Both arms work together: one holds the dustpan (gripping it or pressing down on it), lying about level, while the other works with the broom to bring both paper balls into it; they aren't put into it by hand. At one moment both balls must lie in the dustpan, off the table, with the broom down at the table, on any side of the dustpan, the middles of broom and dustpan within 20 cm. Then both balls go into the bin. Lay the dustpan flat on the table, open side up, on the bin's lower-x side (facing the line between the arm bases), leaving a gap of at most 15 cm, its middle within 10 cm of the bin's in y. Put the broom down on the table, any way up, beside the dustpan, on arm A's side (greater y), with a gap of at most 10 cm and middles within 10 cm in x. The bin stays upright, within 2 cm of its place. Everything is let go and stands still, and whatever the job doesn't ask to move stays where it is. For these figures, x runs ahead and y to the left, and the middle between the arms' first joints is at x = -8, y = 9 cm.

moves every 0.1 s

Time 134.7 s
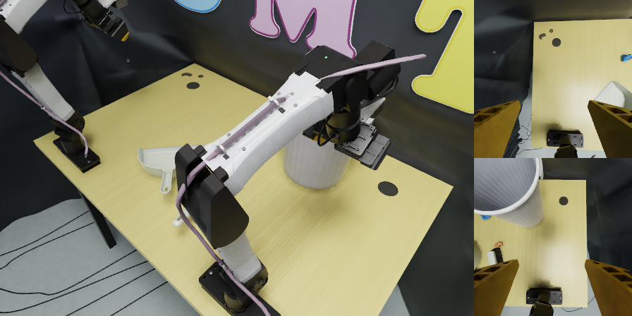C544 R554611369533587537574499433094 L400611511531587539575503433094

L508505486499499500500
L515510472498498499500
L524514454498496498500
L527514446499493496500
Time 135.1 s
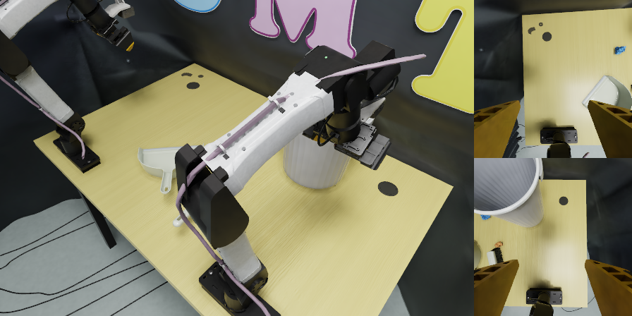C544 R554611369533587537574499433094 L406615502531589534572502430094

L527515443499489495500
L526517445498486495500
L527518447498484495500
L528518449498482495500
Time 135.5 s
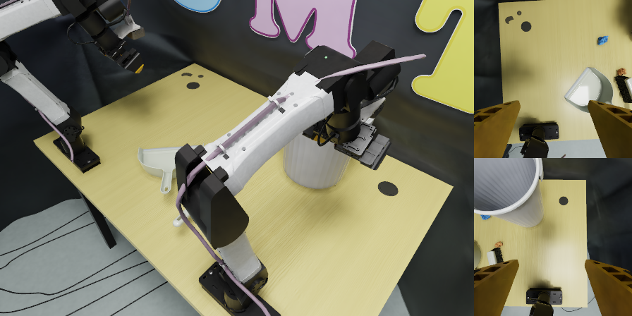C544 R554611369533587537574499433094 L418622476533589531570498429094

L529518450498481495500
L531520450498481495500
L532521449498482494500
L532520448498483493500
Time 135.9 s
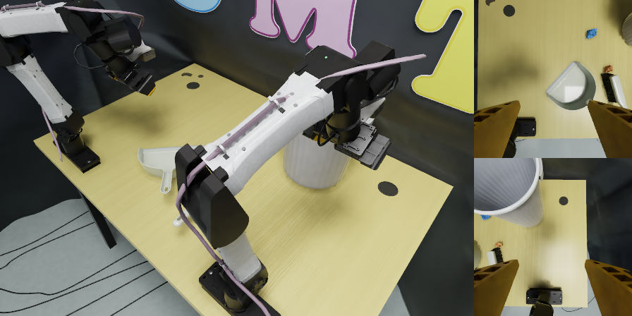C544 R554611369533587537574499433094 L429630455532590531576496435094

L533519447497484493500
L534518446497485493500
L537514444497486492500
L539511442496487490500
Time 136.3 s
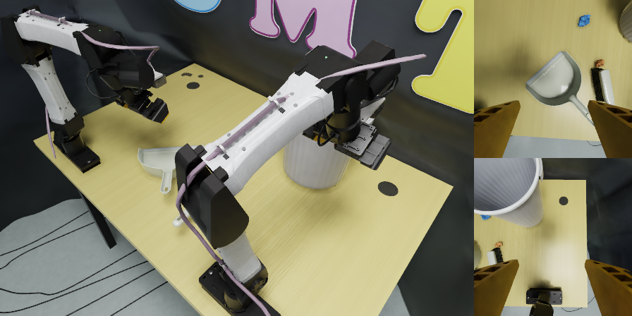C544 R554611369533587537574499433094 L437638438529590531580495441094

L540511441496488490500
L540512441495489491500
L540512440495490491500
L539513439495491491500
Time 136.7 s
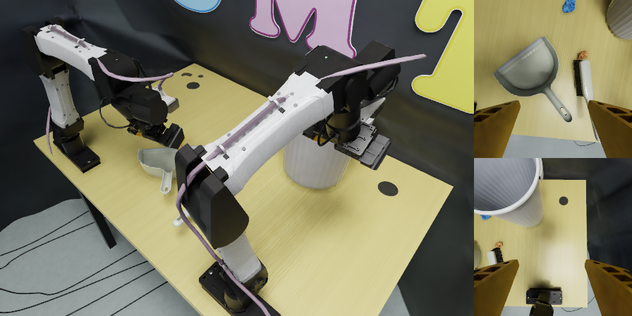C544 R554611369533587537574499433094 L449645418530590530584490447094

L539514437496491492500
L538515437496492493500
L533513446497492494500
L528511454497493494500
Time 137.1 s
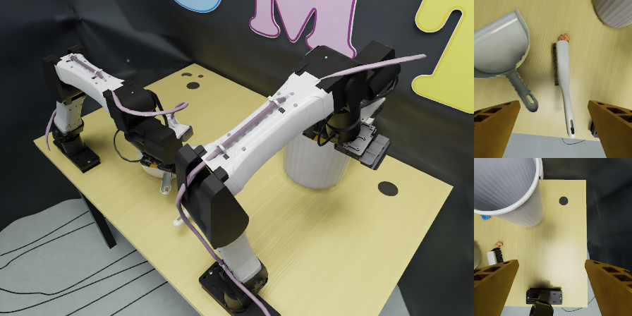C544 R554611369533587537574499433094 L462653394533590528587483453094

L518503473498495494500
L510499488499496495500
L505495497500497496500
L505494499500498497500
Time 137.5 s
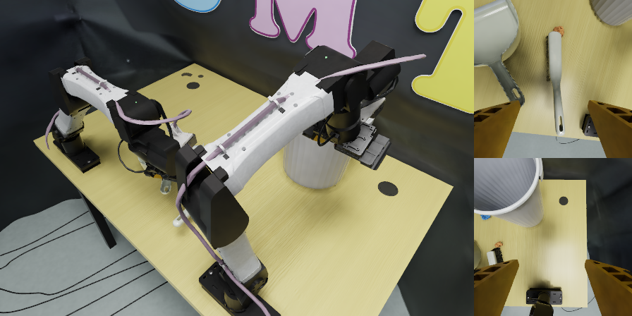C544 R554611369533587536574499433094 L465654389534590527588480457094

L504497499
L503498499
L503499500
hold
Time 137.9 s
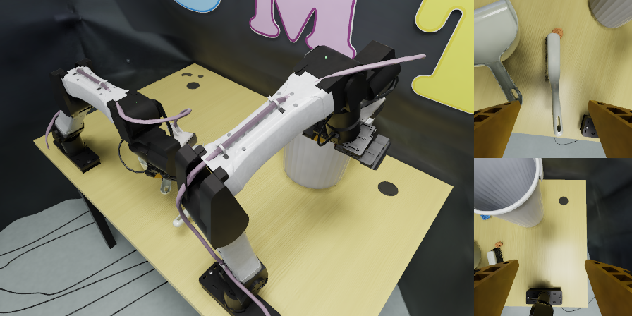C544 R554611369533587536574499433094 L466654389535589528588479457094

hold
hold
hold
hold
hold
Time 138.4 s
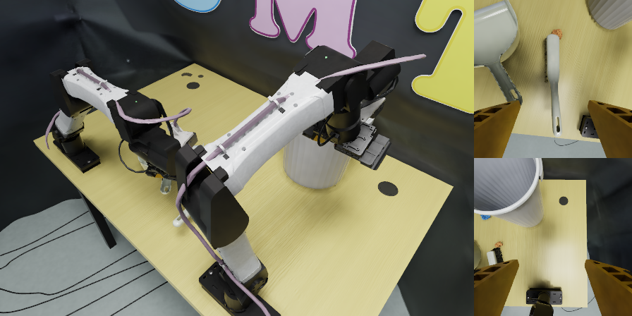C544 R554611369533587536574499433094 L466653389535589528588479458094

L504516497501500502481
L509531495502499503481
L512548494503499506477
L513556494503499507485
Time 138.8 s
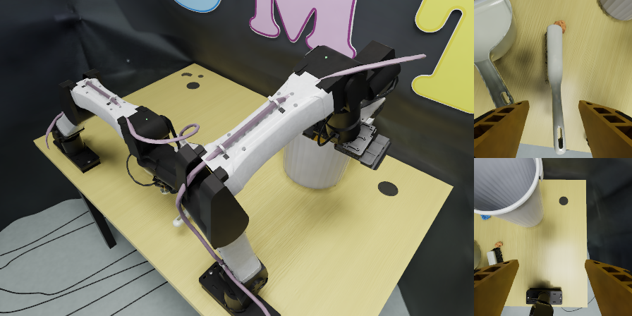C544 R554611369533587536574499433094 L467662388531590531589484457068

L511548495501499506493
L508539496500499505500
L506525497499499503500
L506517498
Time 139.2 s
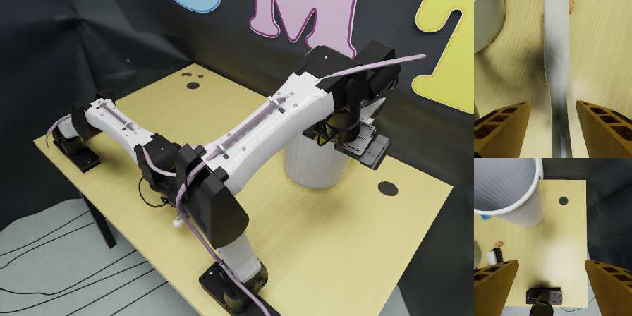C544 R554611369533587536574499433094 L469677387525590536590492456061

L505509499497499501493
L503504501497499501493
L502503501
L502503502
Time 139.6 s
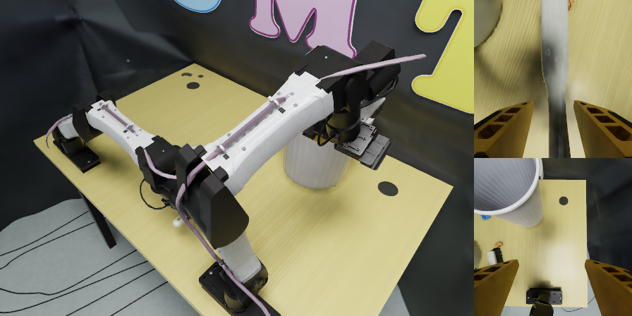C544 R554611369533587536574499433094 L470678386526590535590491456055

L503503502
L502503502
L503503502498499501460
L502502502499499501460
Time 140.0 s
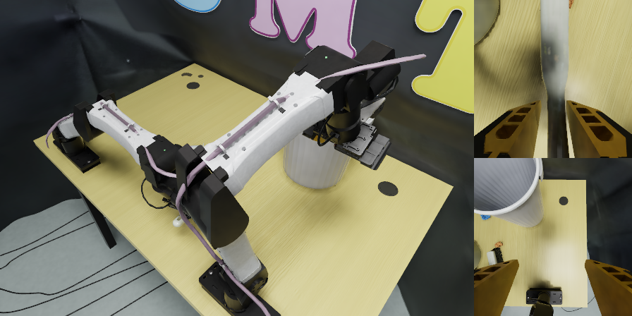C544 R554611369533587536574499433094 L470679386525591534590491457034

L501502502500500500466
L500501500500500500478
L500501501500500500478
L499502501500500501478
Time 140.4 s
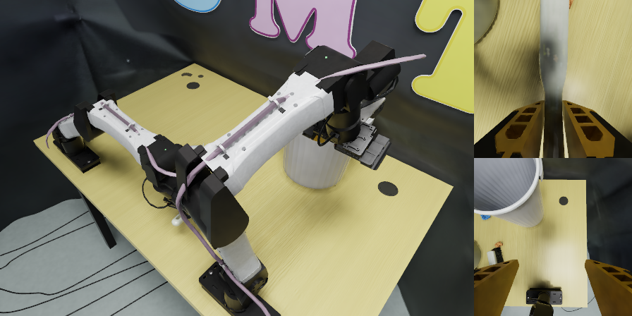C544 R554611369533587536574499433094 L470679386525591534590491458022

L499502501
L499502501
L499501501
L499501501
L499501501
L499501501
L499501501
L499501501
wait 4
R487505505500497500500 L497486500500500498490
R474510510500494500500 L495471501499500497490
R457514516501491499500 L494454505498502495490
R446513520502489498500 L494438509496504492490
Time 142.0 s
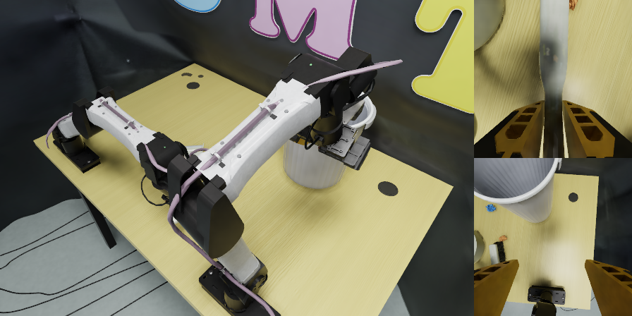C544 R547615372529588538579500439094 L469678387523591534590492458022

R441516520502489498500 L503442531496513492490
R442518520502491499500 L513451552497521491490
R444520519501492499500 L517465572501527495490
R446520519501493499500 L515475579505532498490
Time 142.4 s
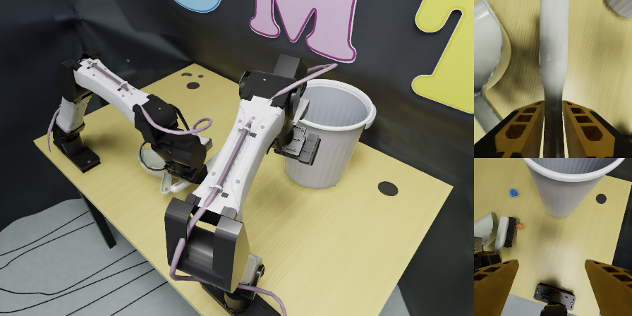C544 R524622381521587544590500456094 L471668402533591524584484448022

R447520519502494499500 L514481574506537500490
R448519520502495499500 L513481569506540500490
R448519520502495499500 L514479567505541499490
R448519521502495499500 L515478566504542498490
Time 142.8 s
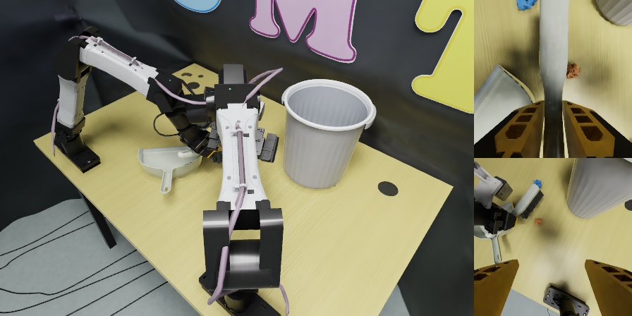C544 R501630389513587548596501473094 L477668433536592514562487423022

R448522521501494498500 L516478564504543497490
R447522522501493498500 L517479562503544496490
R447522522502493498500 L517479560503544495490
R446522522502492498500 L520478559503544494490
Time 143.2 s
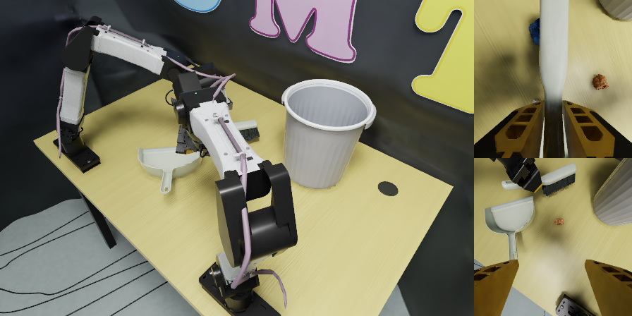C544 R483637397508587549599501484094 L479668456536593502537488408022

R446522521501491498500 L526478559503543493490
R445522521501490498500 L528482559502543494490
R444520523502489499500 L527489558502541493490
R442516524503489500500 L528492558502539491490
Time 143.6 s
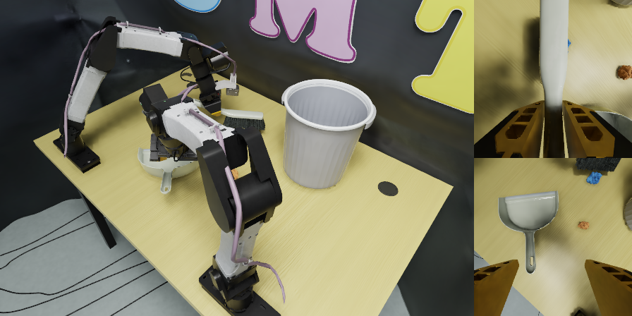C544 R462649404501587548600499499094 L484668483531594487500486401022

R448508523504490500500 L526495548502534491490
R453502522504491501500 L525497539503530490490
R471495516504494501500 L520493519503522490490
R484490511504497501500 L516488504502515490490
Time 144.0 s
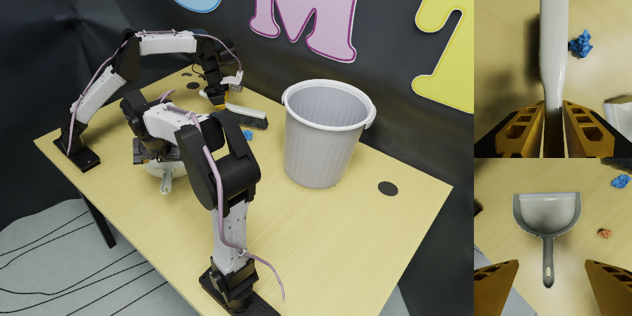C544 R450654409498588548600499507094 L488673496529593480477486404022

R491487507504498501500 L512482496501509492490
R491486507505498501500 L512481495501506493490
R492488506504498501500 L511483496501504494490
R492488506504498501500 L509487496500503495490
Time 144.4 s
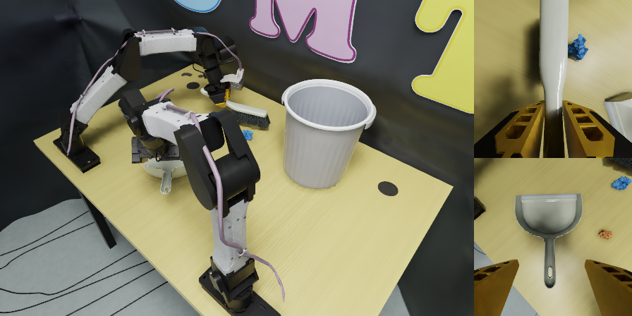C544 R449653409497587549600499507094 L490670496532592479471488405022

R494490506504498500500 L507490496500502497490
R497494504 L505494496
R499498502 L503497497
L501500498
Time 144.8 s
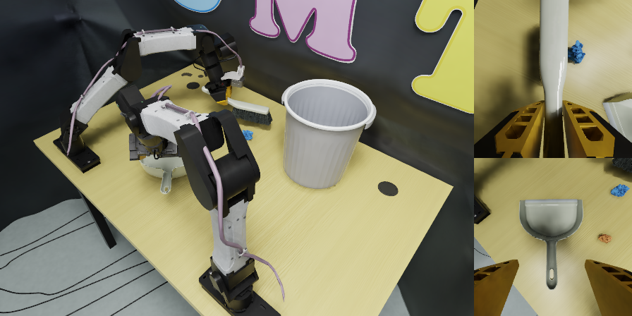C544 R448651410496586551600499509094 L491668496534592479470489405022

L500501498
hold
hold
hold
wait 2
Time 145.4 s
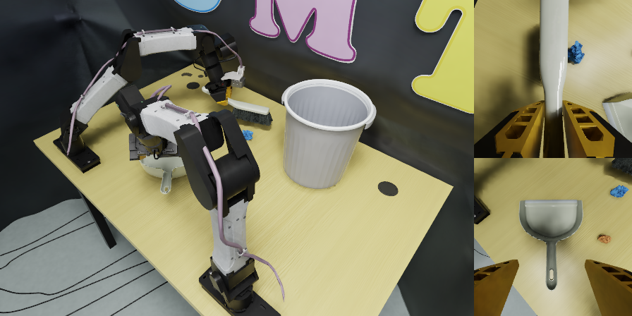C544 R448651411497586552600499509094 L491668496534592478470489405022

hold
hold
hold
R500516500500500501481
R499532499500500501481
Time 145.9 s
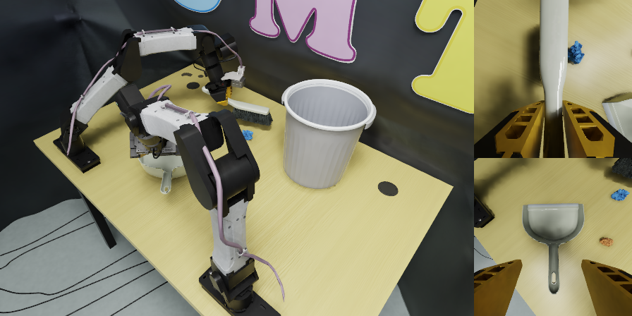C544 R447650412495584554600501509084 L491668496534592478470489405022

R503555494497499498477
R508572488493499495485
R509567487493499495493
R510556487494499496500
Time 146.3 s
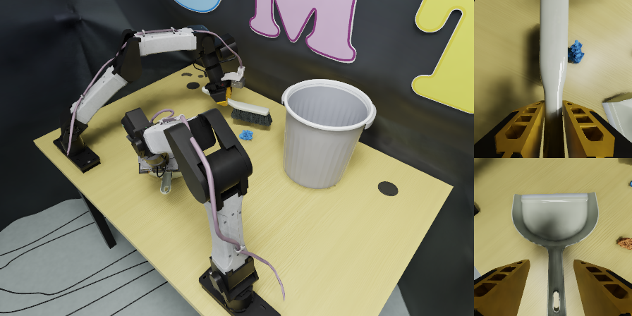C544 R446666413494583555600501509061 L491669496533592478470488405022

R509540488495499497500
R508532488495500497500
R508523489495500497493
R508518489496500498493
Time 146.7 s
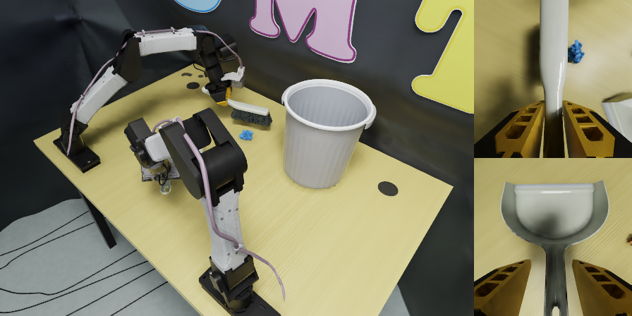C544 R446674413495584554600500509057 L491669496533592478470488405022

R508514490496500498500
R508514489496500498500
R507513489496500498500
R508513489496500498500
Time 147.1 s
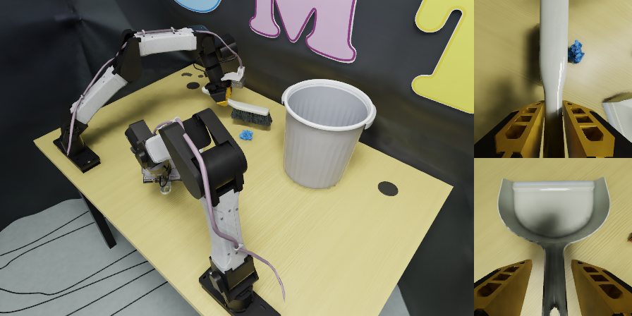C544 R447675412495585553600500509055 L491669496533592478470488405022

R506510492497500499460
R503505495498500500460
R501502498499500500466
R501501498499500500474
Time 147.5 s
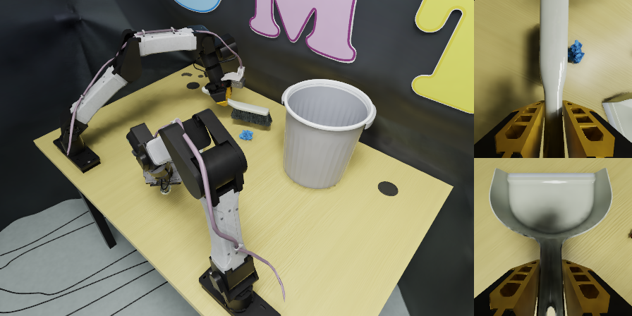C544 R448677411496585552600499509027 L491669496533592478470488405022

R501501498499500500474
R501501499499500500474
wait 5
R501487499
R500474499
R500457499
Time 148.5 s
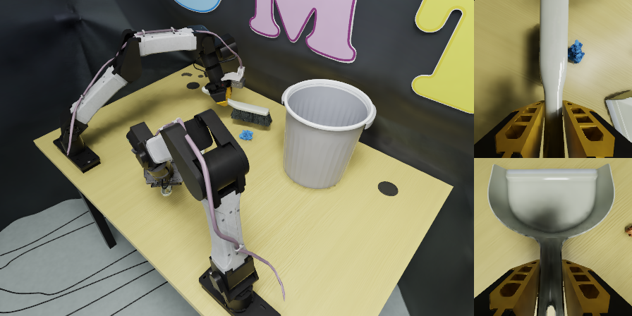C544 R449675408498588547599497510027 L491669496533592478470488405022

R498444504504501503490
R506445492506507505490
R512449482508512506490
R520457469508516506490
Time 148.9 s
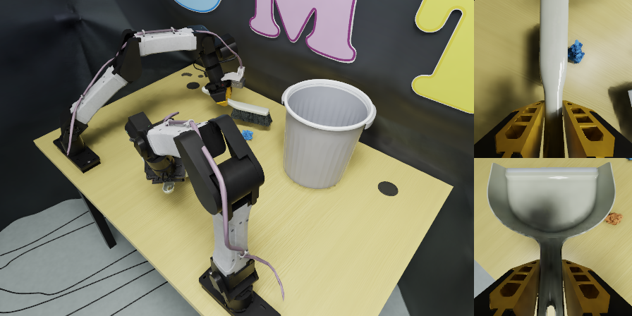C544 R454664399501590543600497505027 L491669496533592478470488405022

R528471461506519504490
R534481457505521502490
R534482458505522502490
R533484459506522503490
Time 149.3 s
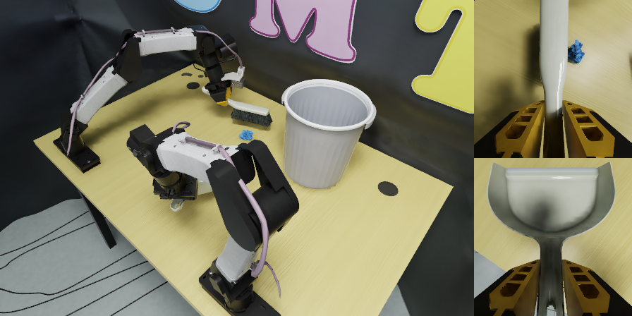C544 R466661380509592538599495489027 L491669496533592478470488405022

R533487461507522503490
R528495468507519503490
R523501476508516503490
R513500491508511502490
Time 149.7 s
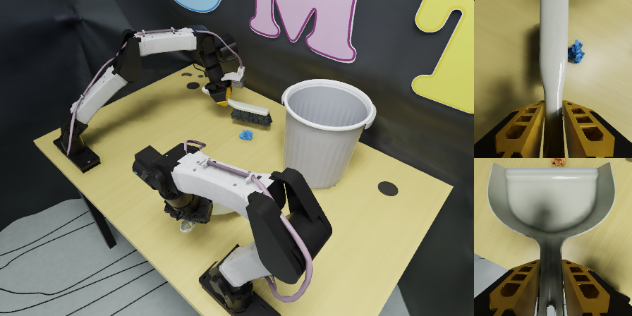C544 R474661367513593536597496476027 L491669496533592478470489405022

R506496501508508502490
R501492508508505501490
R500492509508503500490
R500492509508502500490
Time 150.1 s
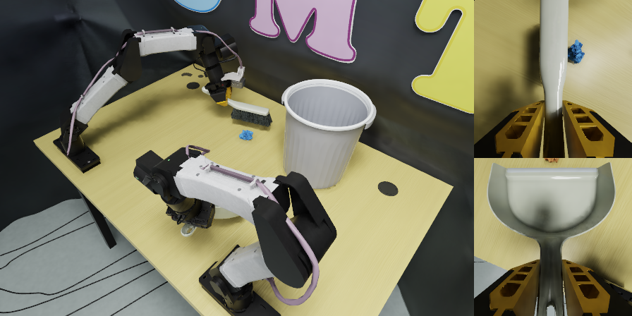C544 R476662365514592536595497470027 L491669496533592478470489405022

R501492509507501499490
R501493508506501500490
R500495507505500500490
R499496504503500500490
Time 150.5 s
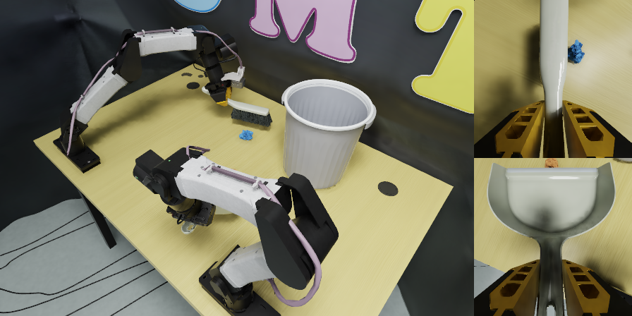C544 R476661367515590541595499469027 L491669496533592478470489405022

R499498502
hold
hold
hold
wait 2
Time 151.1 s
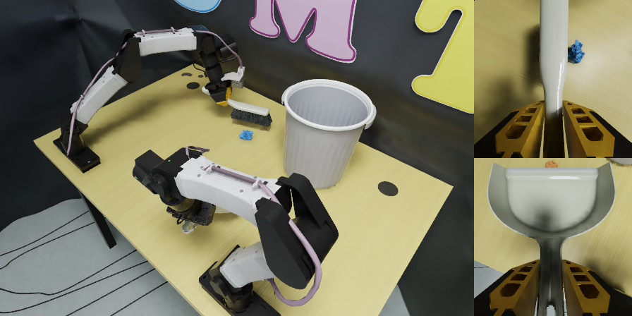C544 R476661367515590541595498469027 L491669496533592478470489405022

hold
R499499500
R499498500
R499498500
R498509500 L501512500
R498520499502500501490 L502524501
R500532496 L496528491
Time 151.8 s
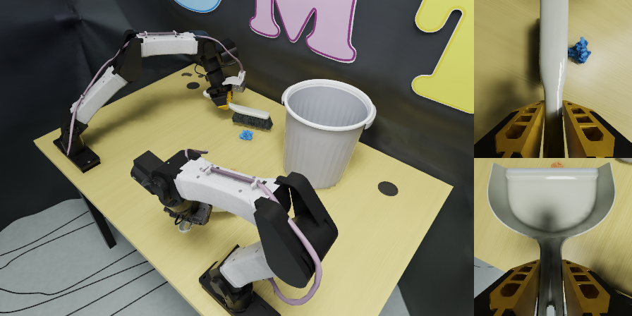C544 R474663368512589544595502470027 L491675496534592479470489405022

R508541492500501496490 L493522482
R509533494500501496490 L489507467
R510525495500501496490 L486498454499500501490
R509519496500501497490 L484499447498500502490
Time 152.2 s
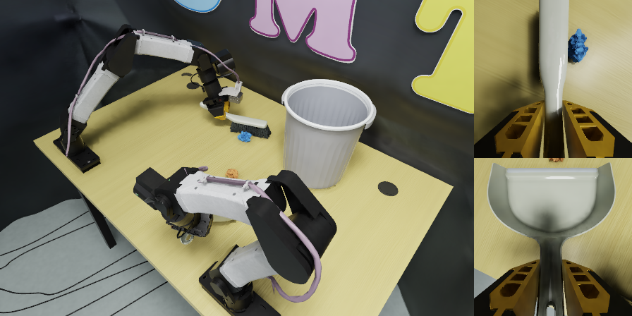C544 R474671367512589545595502470027 L488679486535591479469490405022

R508518497499501497490 L484499449498499502490
R508515496498501497490 L482499452498498502490
R508511496497501497490 L482499454498498502490
R508509496497501498490 L482499454498498502490
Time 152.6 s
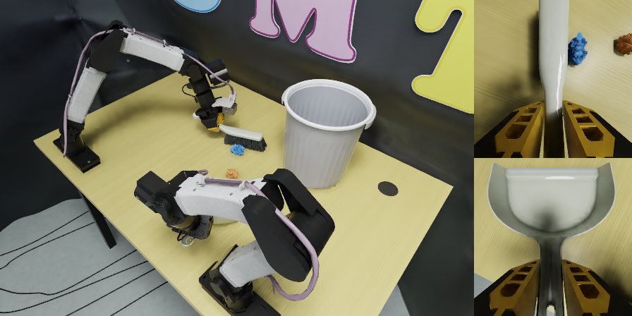C544 R474673367512589544595502470027 L483679469534591477468488406022

R508508496496501498490 L484498454499498502490
R507508496496500498490 L484498454499498502490
R507508496496500499490 L484498454499497502490
R506507496497500498490 L484499455499497501490
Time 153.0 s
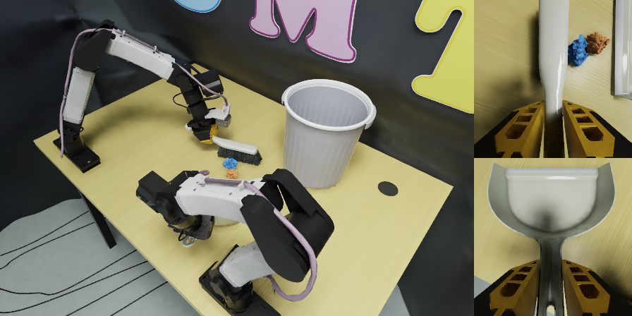C544 R475674367513589543595500469027 L478679453533591476468487406022

R503505497 L484498457499497501490
R501503498 L487498467499497501490
R501502498498500500490 L491498477499497501490
R501502498 L494498484500497501490
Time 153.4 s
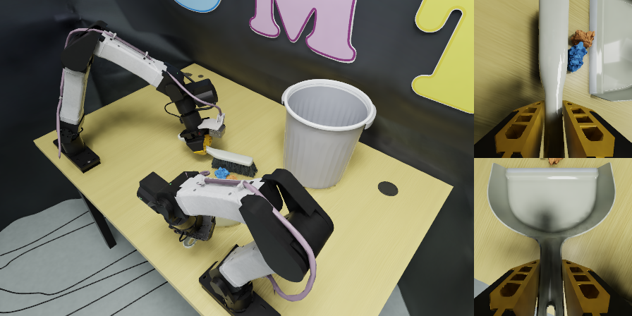C544 R475675366514590542595500469027 L474679441533591474468485406022

R501502498 L495497486500497501490
R501502498 L494497484
R501502498 L494497484
R500502498 L494497484
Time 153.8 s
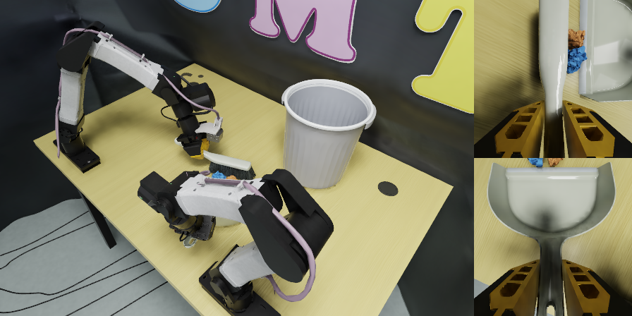C544 R475675367514590542595500469027 L472678436532591474469484406022

R500502498 L495497485500499500490
R500502498 L495497485
R500502498 L495497485499499500490
R500501498 L495496485
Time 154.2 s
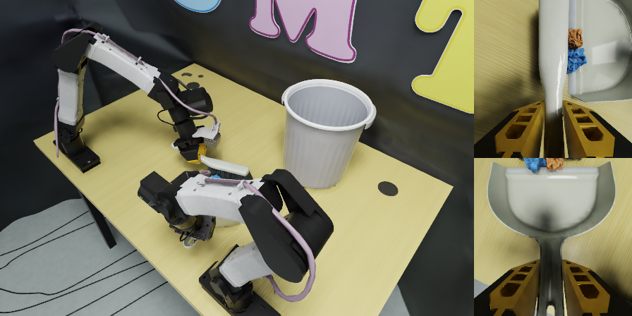C544 R475675366514590542595500469027 L470678430531591473470483406022

R500501498 L495496484
L494496478496499500490
L492496473493499501490
L490495468490498503490
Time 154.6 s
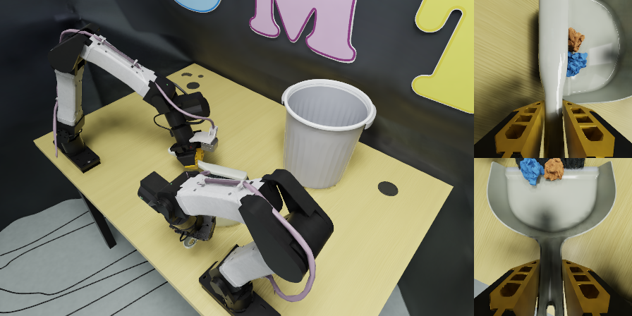C544 R475675366514590542595500469027 L468678424531590471471480407022

L487495463487499504490
L490496471489500504490
L493498483493500503490
L498499502500500501490
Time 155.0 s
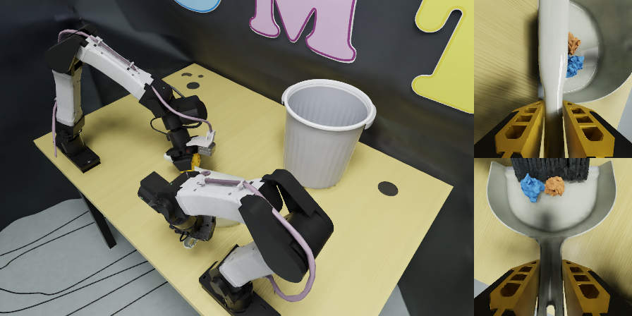C544 R475675366514590541595500469027 L467677417530588464472472408022

L502500515505500499490
L506502525509500498490
L508503533513501497490
L510507537515500496490
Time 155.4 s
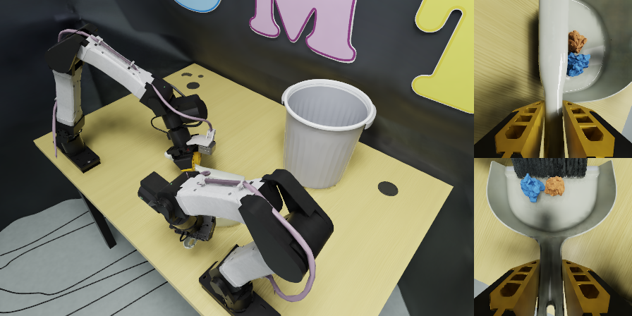C544 R475675366514590541595500469027 L467677421531590468471477407022

L511509536516500495490
L509507526512501497490
L505507518508501499490
L503507513505501500490
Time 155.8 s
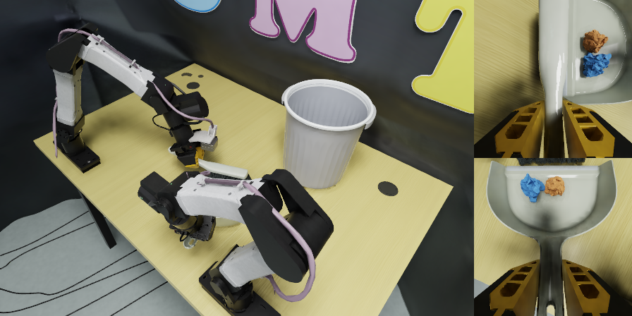C544 R475675366514590541595500469027 L469678426535591477470487405022

L502506510504501500490
L502506509503501501490
L502506509503500501490
L502506507
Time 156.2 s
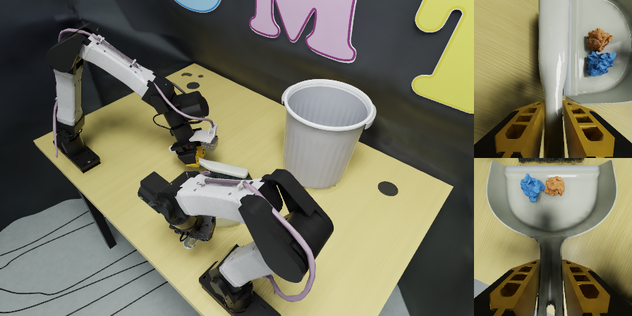C544 R475675366514590541595500469027 L470678428535591478470489405022

L501505504
L501503502
L501502501
L501502501
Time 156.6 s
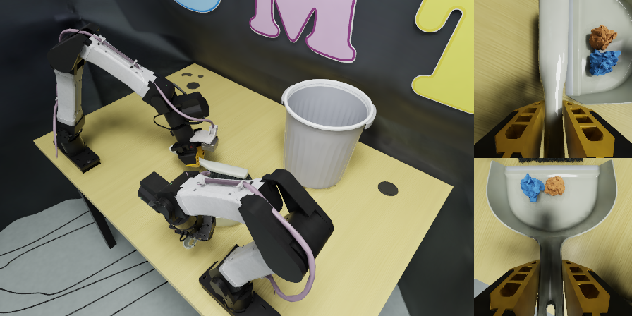C544 R475675366514590541595500469027 L470679428534591479469489405022

hold
hold
hold
hold
hold
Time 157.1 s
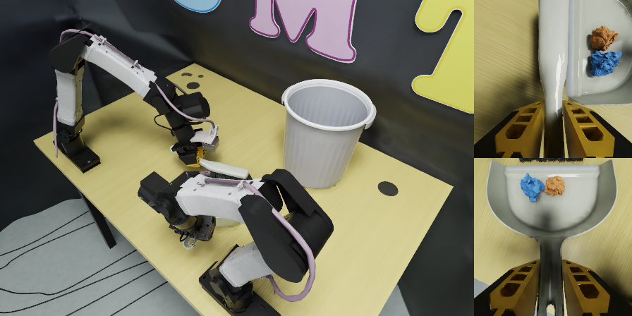C544 R475675366514590541595500469027 L470679428534591479469489405022

R497489491504498497490 L502492510
R494477483508496494490 L506483520
R485460480513494495490 L509479529
R473445487519495499490 L514476530500501497490
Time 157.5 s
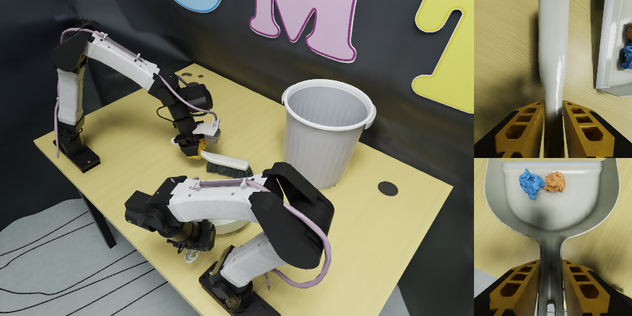C544 R476671356521589541597486480027 L471676437531593482473490404022

R458432497523495506490 L513479516499503496490
R449426502523495510490 L509484502498504495490
R454421511522493512490 L505490493497505496490
R462418517520491511490 L503492491497504497490
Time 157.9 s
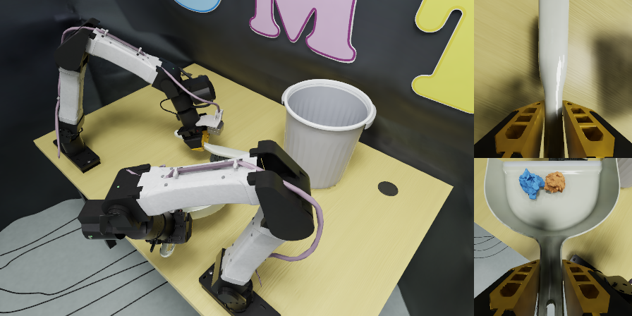C544 R464651352515583553599490488027 L473674441532593482473491404022

R484419531518490508490 L503492492497503497490
R500421542517488505490 L503492493497503497490
R524429550514489499490 L503492493498502497490
R540434552512490494490 L503493495499502497490
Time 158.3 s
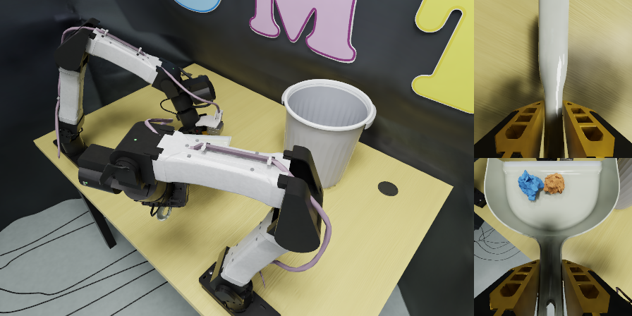C544 R466631363507580560600498491027 L473674440532592480471489405022

R551442551509491489490 L503493496
R552448548507490487490 L502493497
R555452542505488485490 L502494494500496498490
R558455536503487483490 L502494490500491498490
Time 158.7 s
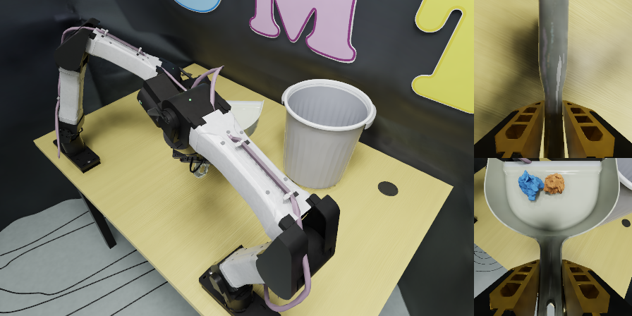C544 R486618379515578561599492487027 L474673439534592479471489405022

R561457530503486483490 L500495485500484499490
R561459526504485483490 L497496483501478501490
R562461522504485482490 L494498485501474502490
R570459523507490481490 L493499478501474501490
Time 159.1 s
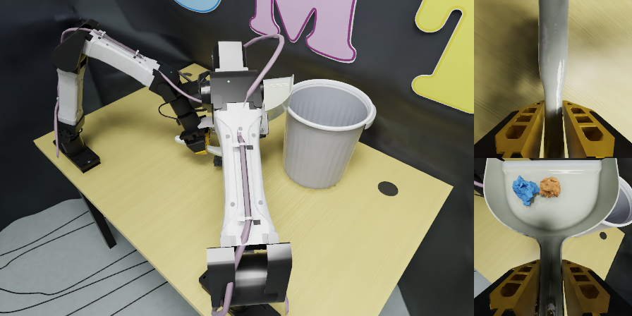C544 R508609386520576562598481491027 L475672433538591485487489401022

R573461517506491479490 L492499475501475500490
R567464509505487480490 L492502487501471502490
R565463501506485479490 L492504494502469502490
R564460496508484478490 L494504494503469502490
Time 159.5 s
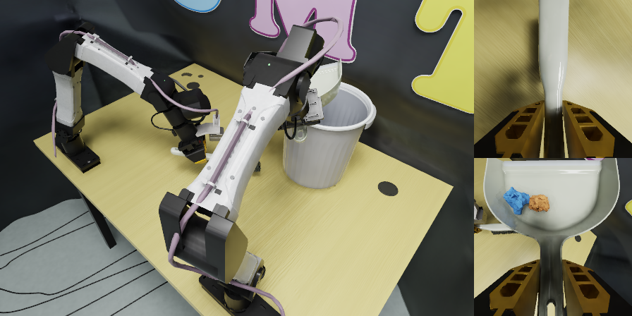C544 R536604387532572561594467490027 L474671424540591492508487401022

R563462492506483476490 L495503493503470502490
R562464491505483475490 L498502492503470501490
R561466489503482472490 L501504492503470500490
R560467486502482471490 L499509492504469501490
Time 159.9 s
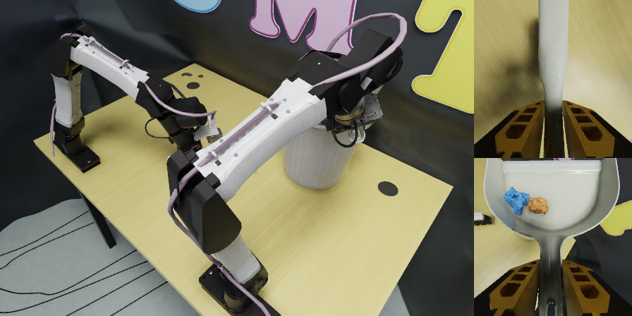C544 R560599381539565565587451496027 L473669418540592501531487406022

R555466487498481469490 L498510492504469501490
R551464490495481467490 L500508492504469500490
R529459503490480468490 L501506492504470499490
R510455513485480470490 L501506492504470499490
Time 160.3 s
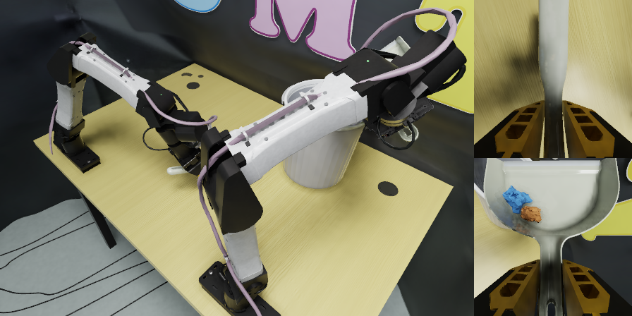C544 R576595377544561566576435509027 L473670413537592509550488414022

R497454522483481470490 L501512496505475499490
R495456527483483469490 L501517499505479498490
R497465530483486469490 L500523505505485499490
R499471531484487469490 L498525508506489500490
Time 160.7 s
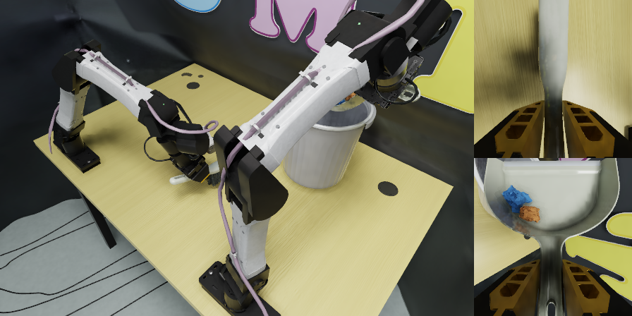C544 R573584389544561565550423539027 L473673409535592515566487426022

R495476533484490468490 L499524509506493500490
R491477533483493468490 L497524509507495500490
R488479535483495468490 L494522510507496501490
R490481536483498468490 L491521511508496503490
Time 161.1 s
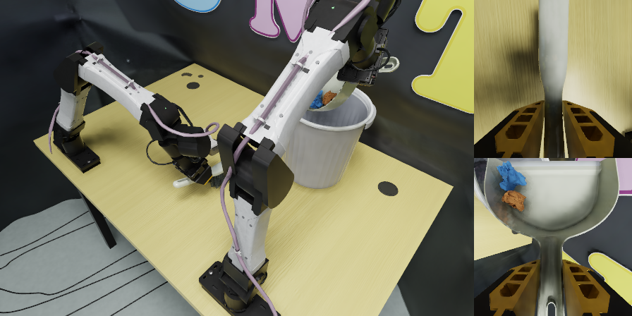C544 R568583402549561562525422557027 L475674408537592515567485427022

R494486531484500471490 L491519511508496503490
R497488526486502474490 L491518511508496503490
R504484510492504480490 L491517511508497503490
R507479500498505485490 L491517511508497503490
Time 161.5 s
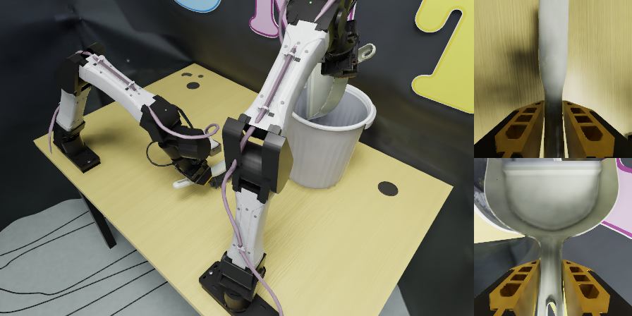C544 R563586414557561554506431572027 L474676409537591517568486428022

R508476493502505489490 L492515510506497503490
R505475495504503491490 L495510507504498502490
R503477496504502492490 L497503505
R503477497504502493490 L498501503
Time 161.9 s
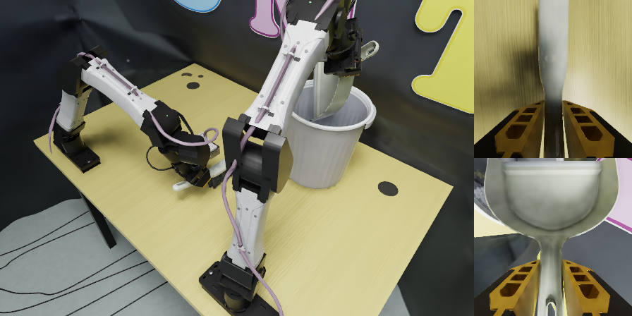C544 R565584414562558553504431572027 L473679411535591522570490429022

R501481496503502494490 L498501501
R500489498502501497490
R500497499
R500498499
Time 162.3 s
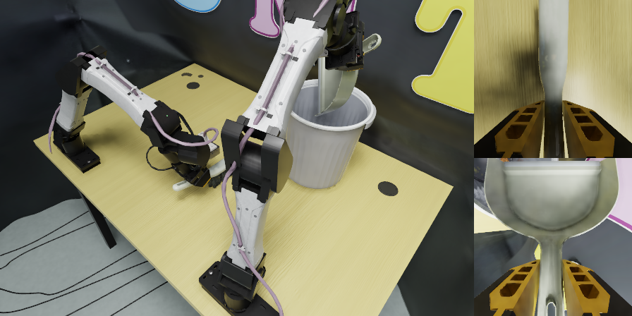C544 R565581413564555553502429571027 L473679411535591522570491429022

hold
hold
hold
R504496490505501504490 L500501500500500500540
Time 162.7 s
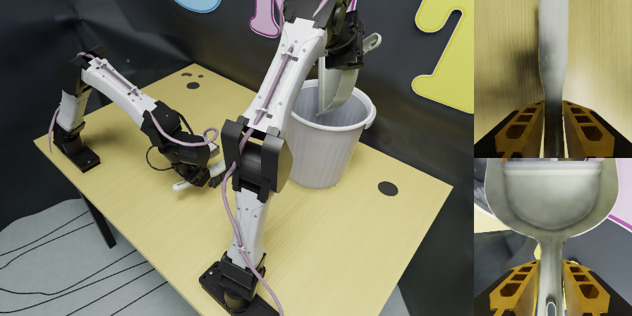C544 R565580413565555553502429571027 L473679411535591522570491429027

R508493479508502508490 L500501500500500500540
R512488459515504516490 L500500500500500500528
R513483443521505522490 L501499499
R505480435526505525490 L501483499499500500533
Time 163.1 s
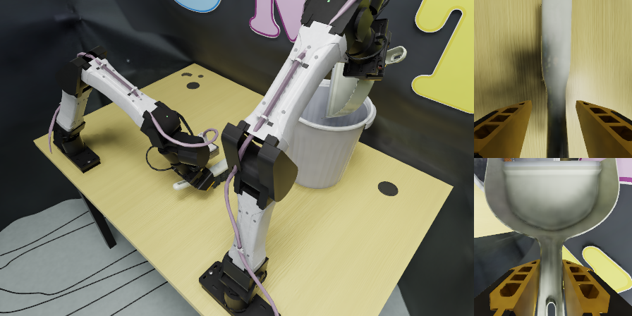C544 R572580401562559552516426565027 L472679411534591523570492429060

R495482436528502526490 L501468499499500500533
R480493441525498526490 L501449502498500497516
R470505447522494526490 L503434503496500493500
R451525467517489527490 L489437518495500492500
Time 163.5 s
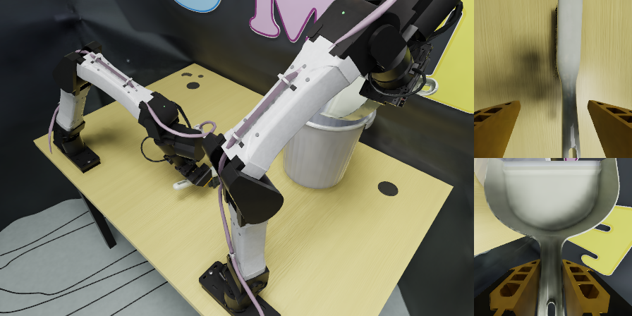C544 R572575374556559559540419544027 L467673414527593526570500429093

R439537484514484526490 L480445528495501490500
R432548498509482523490 L472461537496501494500
R435552502505484520490 L472474538498501496500
R441558503501486519490 L485485523498501497500
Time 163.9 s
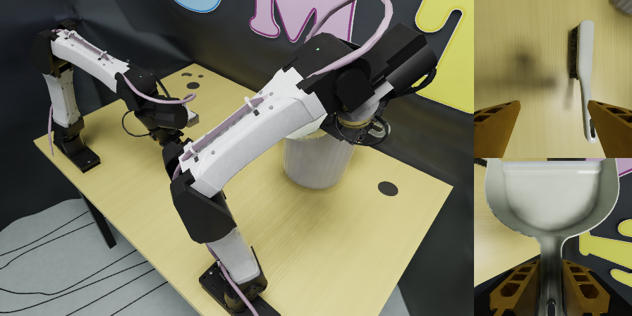C544 R551591367533566568554428544027 L457660425532592525571494430093

R446563502497488519490 L495488510498502497500
R449568502494488521490 L503491503498502497500
R452571500491489522490 L504491502498502497500
R461575497488491523490 L504491502497501497500
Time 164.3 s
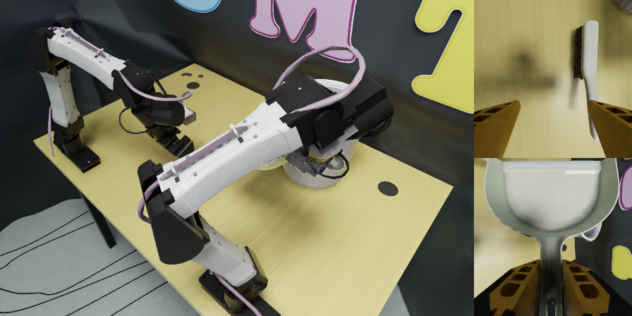C544 R535612366512576564560443556027 L456660426532592524570494429093

R468579495486493525490 L504490502497501497500
R480583495484496527490 L503491502498501498500
R489584496483497527490 L502494500
R493583501483497525490 L502497499
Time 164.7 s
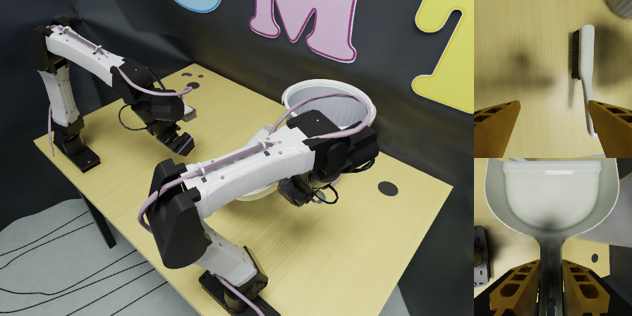C544 R530634365493585553567465565027 L456658427533591523569492428093

R491585505482497525490 L502498499
R486581507483497522490 L502498500
R482575506485498519490 L502498500
R482564502489500514490 L502498500
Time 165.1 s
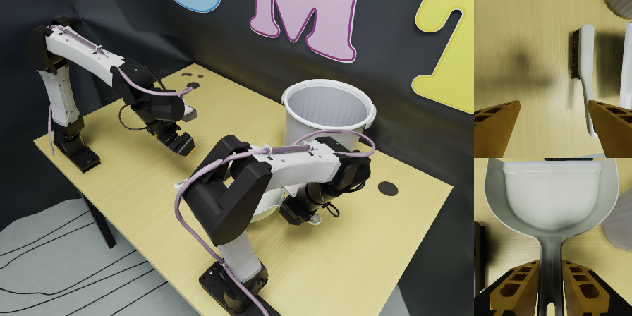C544 R531661369474590536567489574027 L456658427533592522569492428093

R482556497493502512490 L502498499
R483540494496502509490 L502498499
R483530493497502509490 L502498499
R483518494498502508490 L502498499
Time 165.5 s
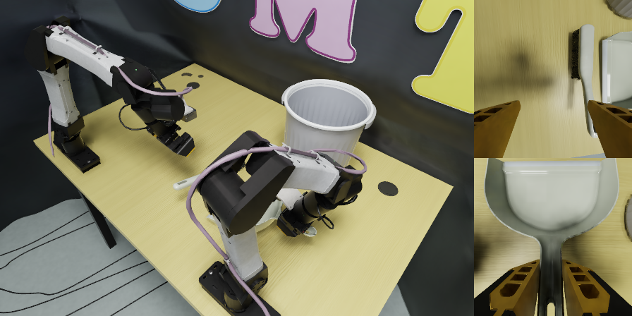C544 R531674369472591532567495574027 L456658427533592522569492428093

R484512495498502508490 L502498499
R484509495498501508490 L502498499
R485508496499501508490
R485508496499501508490
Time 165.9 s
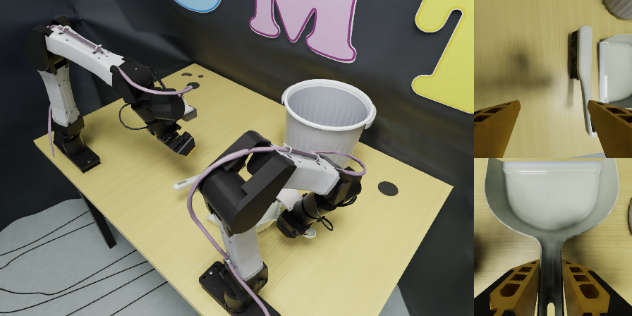C544 R530675369471590531567496574027 L457658426534591522569492428093

R485508496499501508490
R487506497499501507490
R492503499500501504490
R495501500
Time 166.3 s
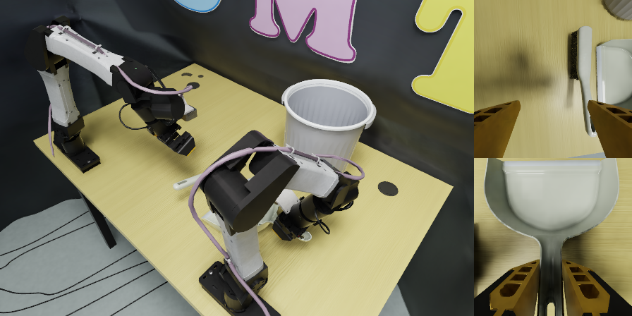C544 R527677368467589531568500573027 L457657426534591522569491428093

R497501500
R498501500
hold
hold
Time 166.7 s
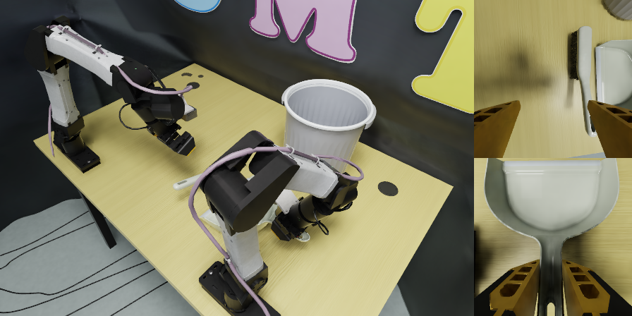C544 R527677368466589531568501573027 L457657426534591522569491428093

hold
hold
R500500499500500500535
R500500499500500500535
R501500499500500500526
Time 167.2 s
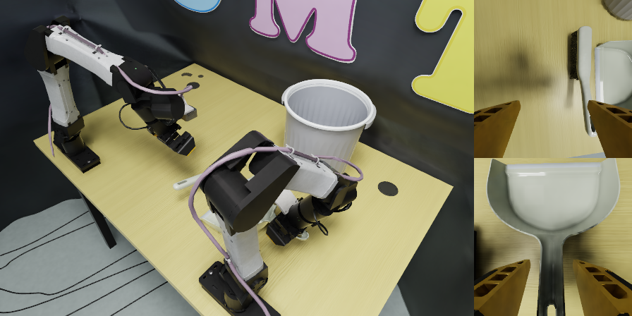C544 R526677368466589531568501573060 L457657426534591522569491428093

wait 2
R502499500
R502499500
R502499501
R502484501500500499534
R502469501500500499534
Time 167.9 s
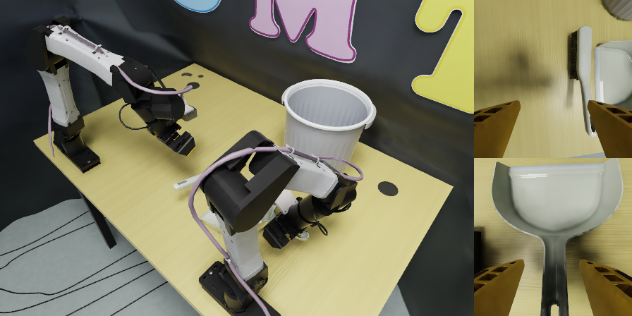C544 R525676367463588529568504573086 L457657426534591522569491428093

R506451503502500497516
R511440507504500494500
R510442506504500494500
R509447506503500495500
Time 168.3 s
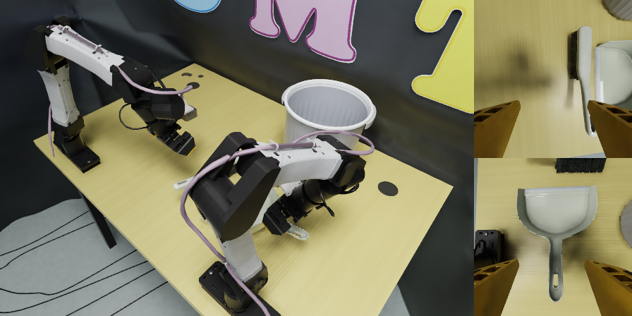C544 R525659367463588529568504573093 L457657426534591522569491428093

R507466505503500496500
R507482504503500496500
R503491502502500497500
R503492502502500497500
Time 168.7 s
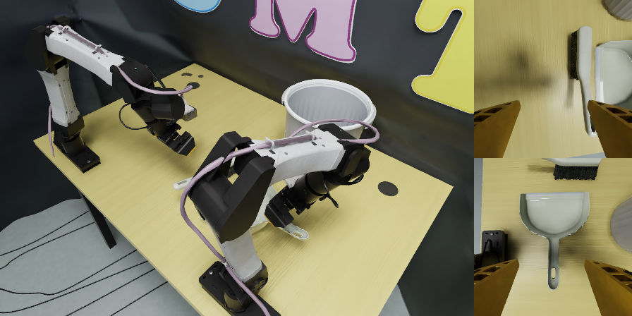C544 R526654368464588530568503573093 L457657426534591522569491428093

R503492502502500497500
R503492502502500497500
R502493502
R502496501
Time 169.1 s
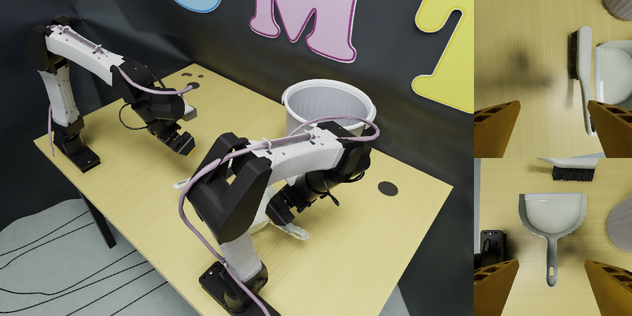C544 R527653368466589531568500573093 L457657426534591522569491428093

R501498500
hold
hold
hold
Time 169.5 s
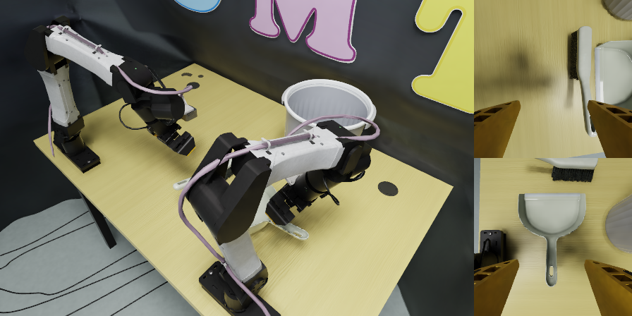C544 R527652368466589531568500573093 L457657426534591522569491428093

hold
hold
hold
hold
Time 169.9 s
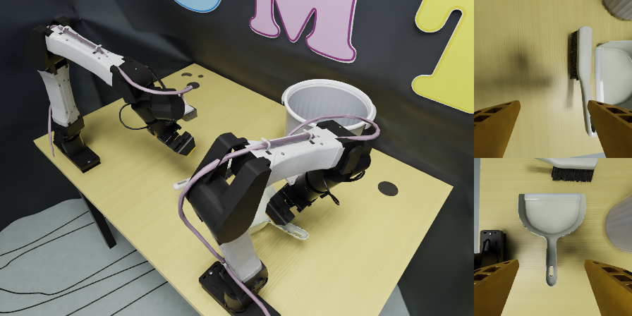C544 R527652368466589531568500573093 L457657426534591522569491428093

hold
hold
hold
hold
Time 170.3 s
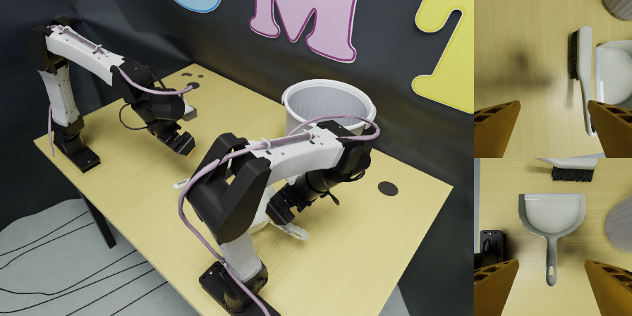C544 R527652368466589531568500573093 L457657426534591522569492428093

done
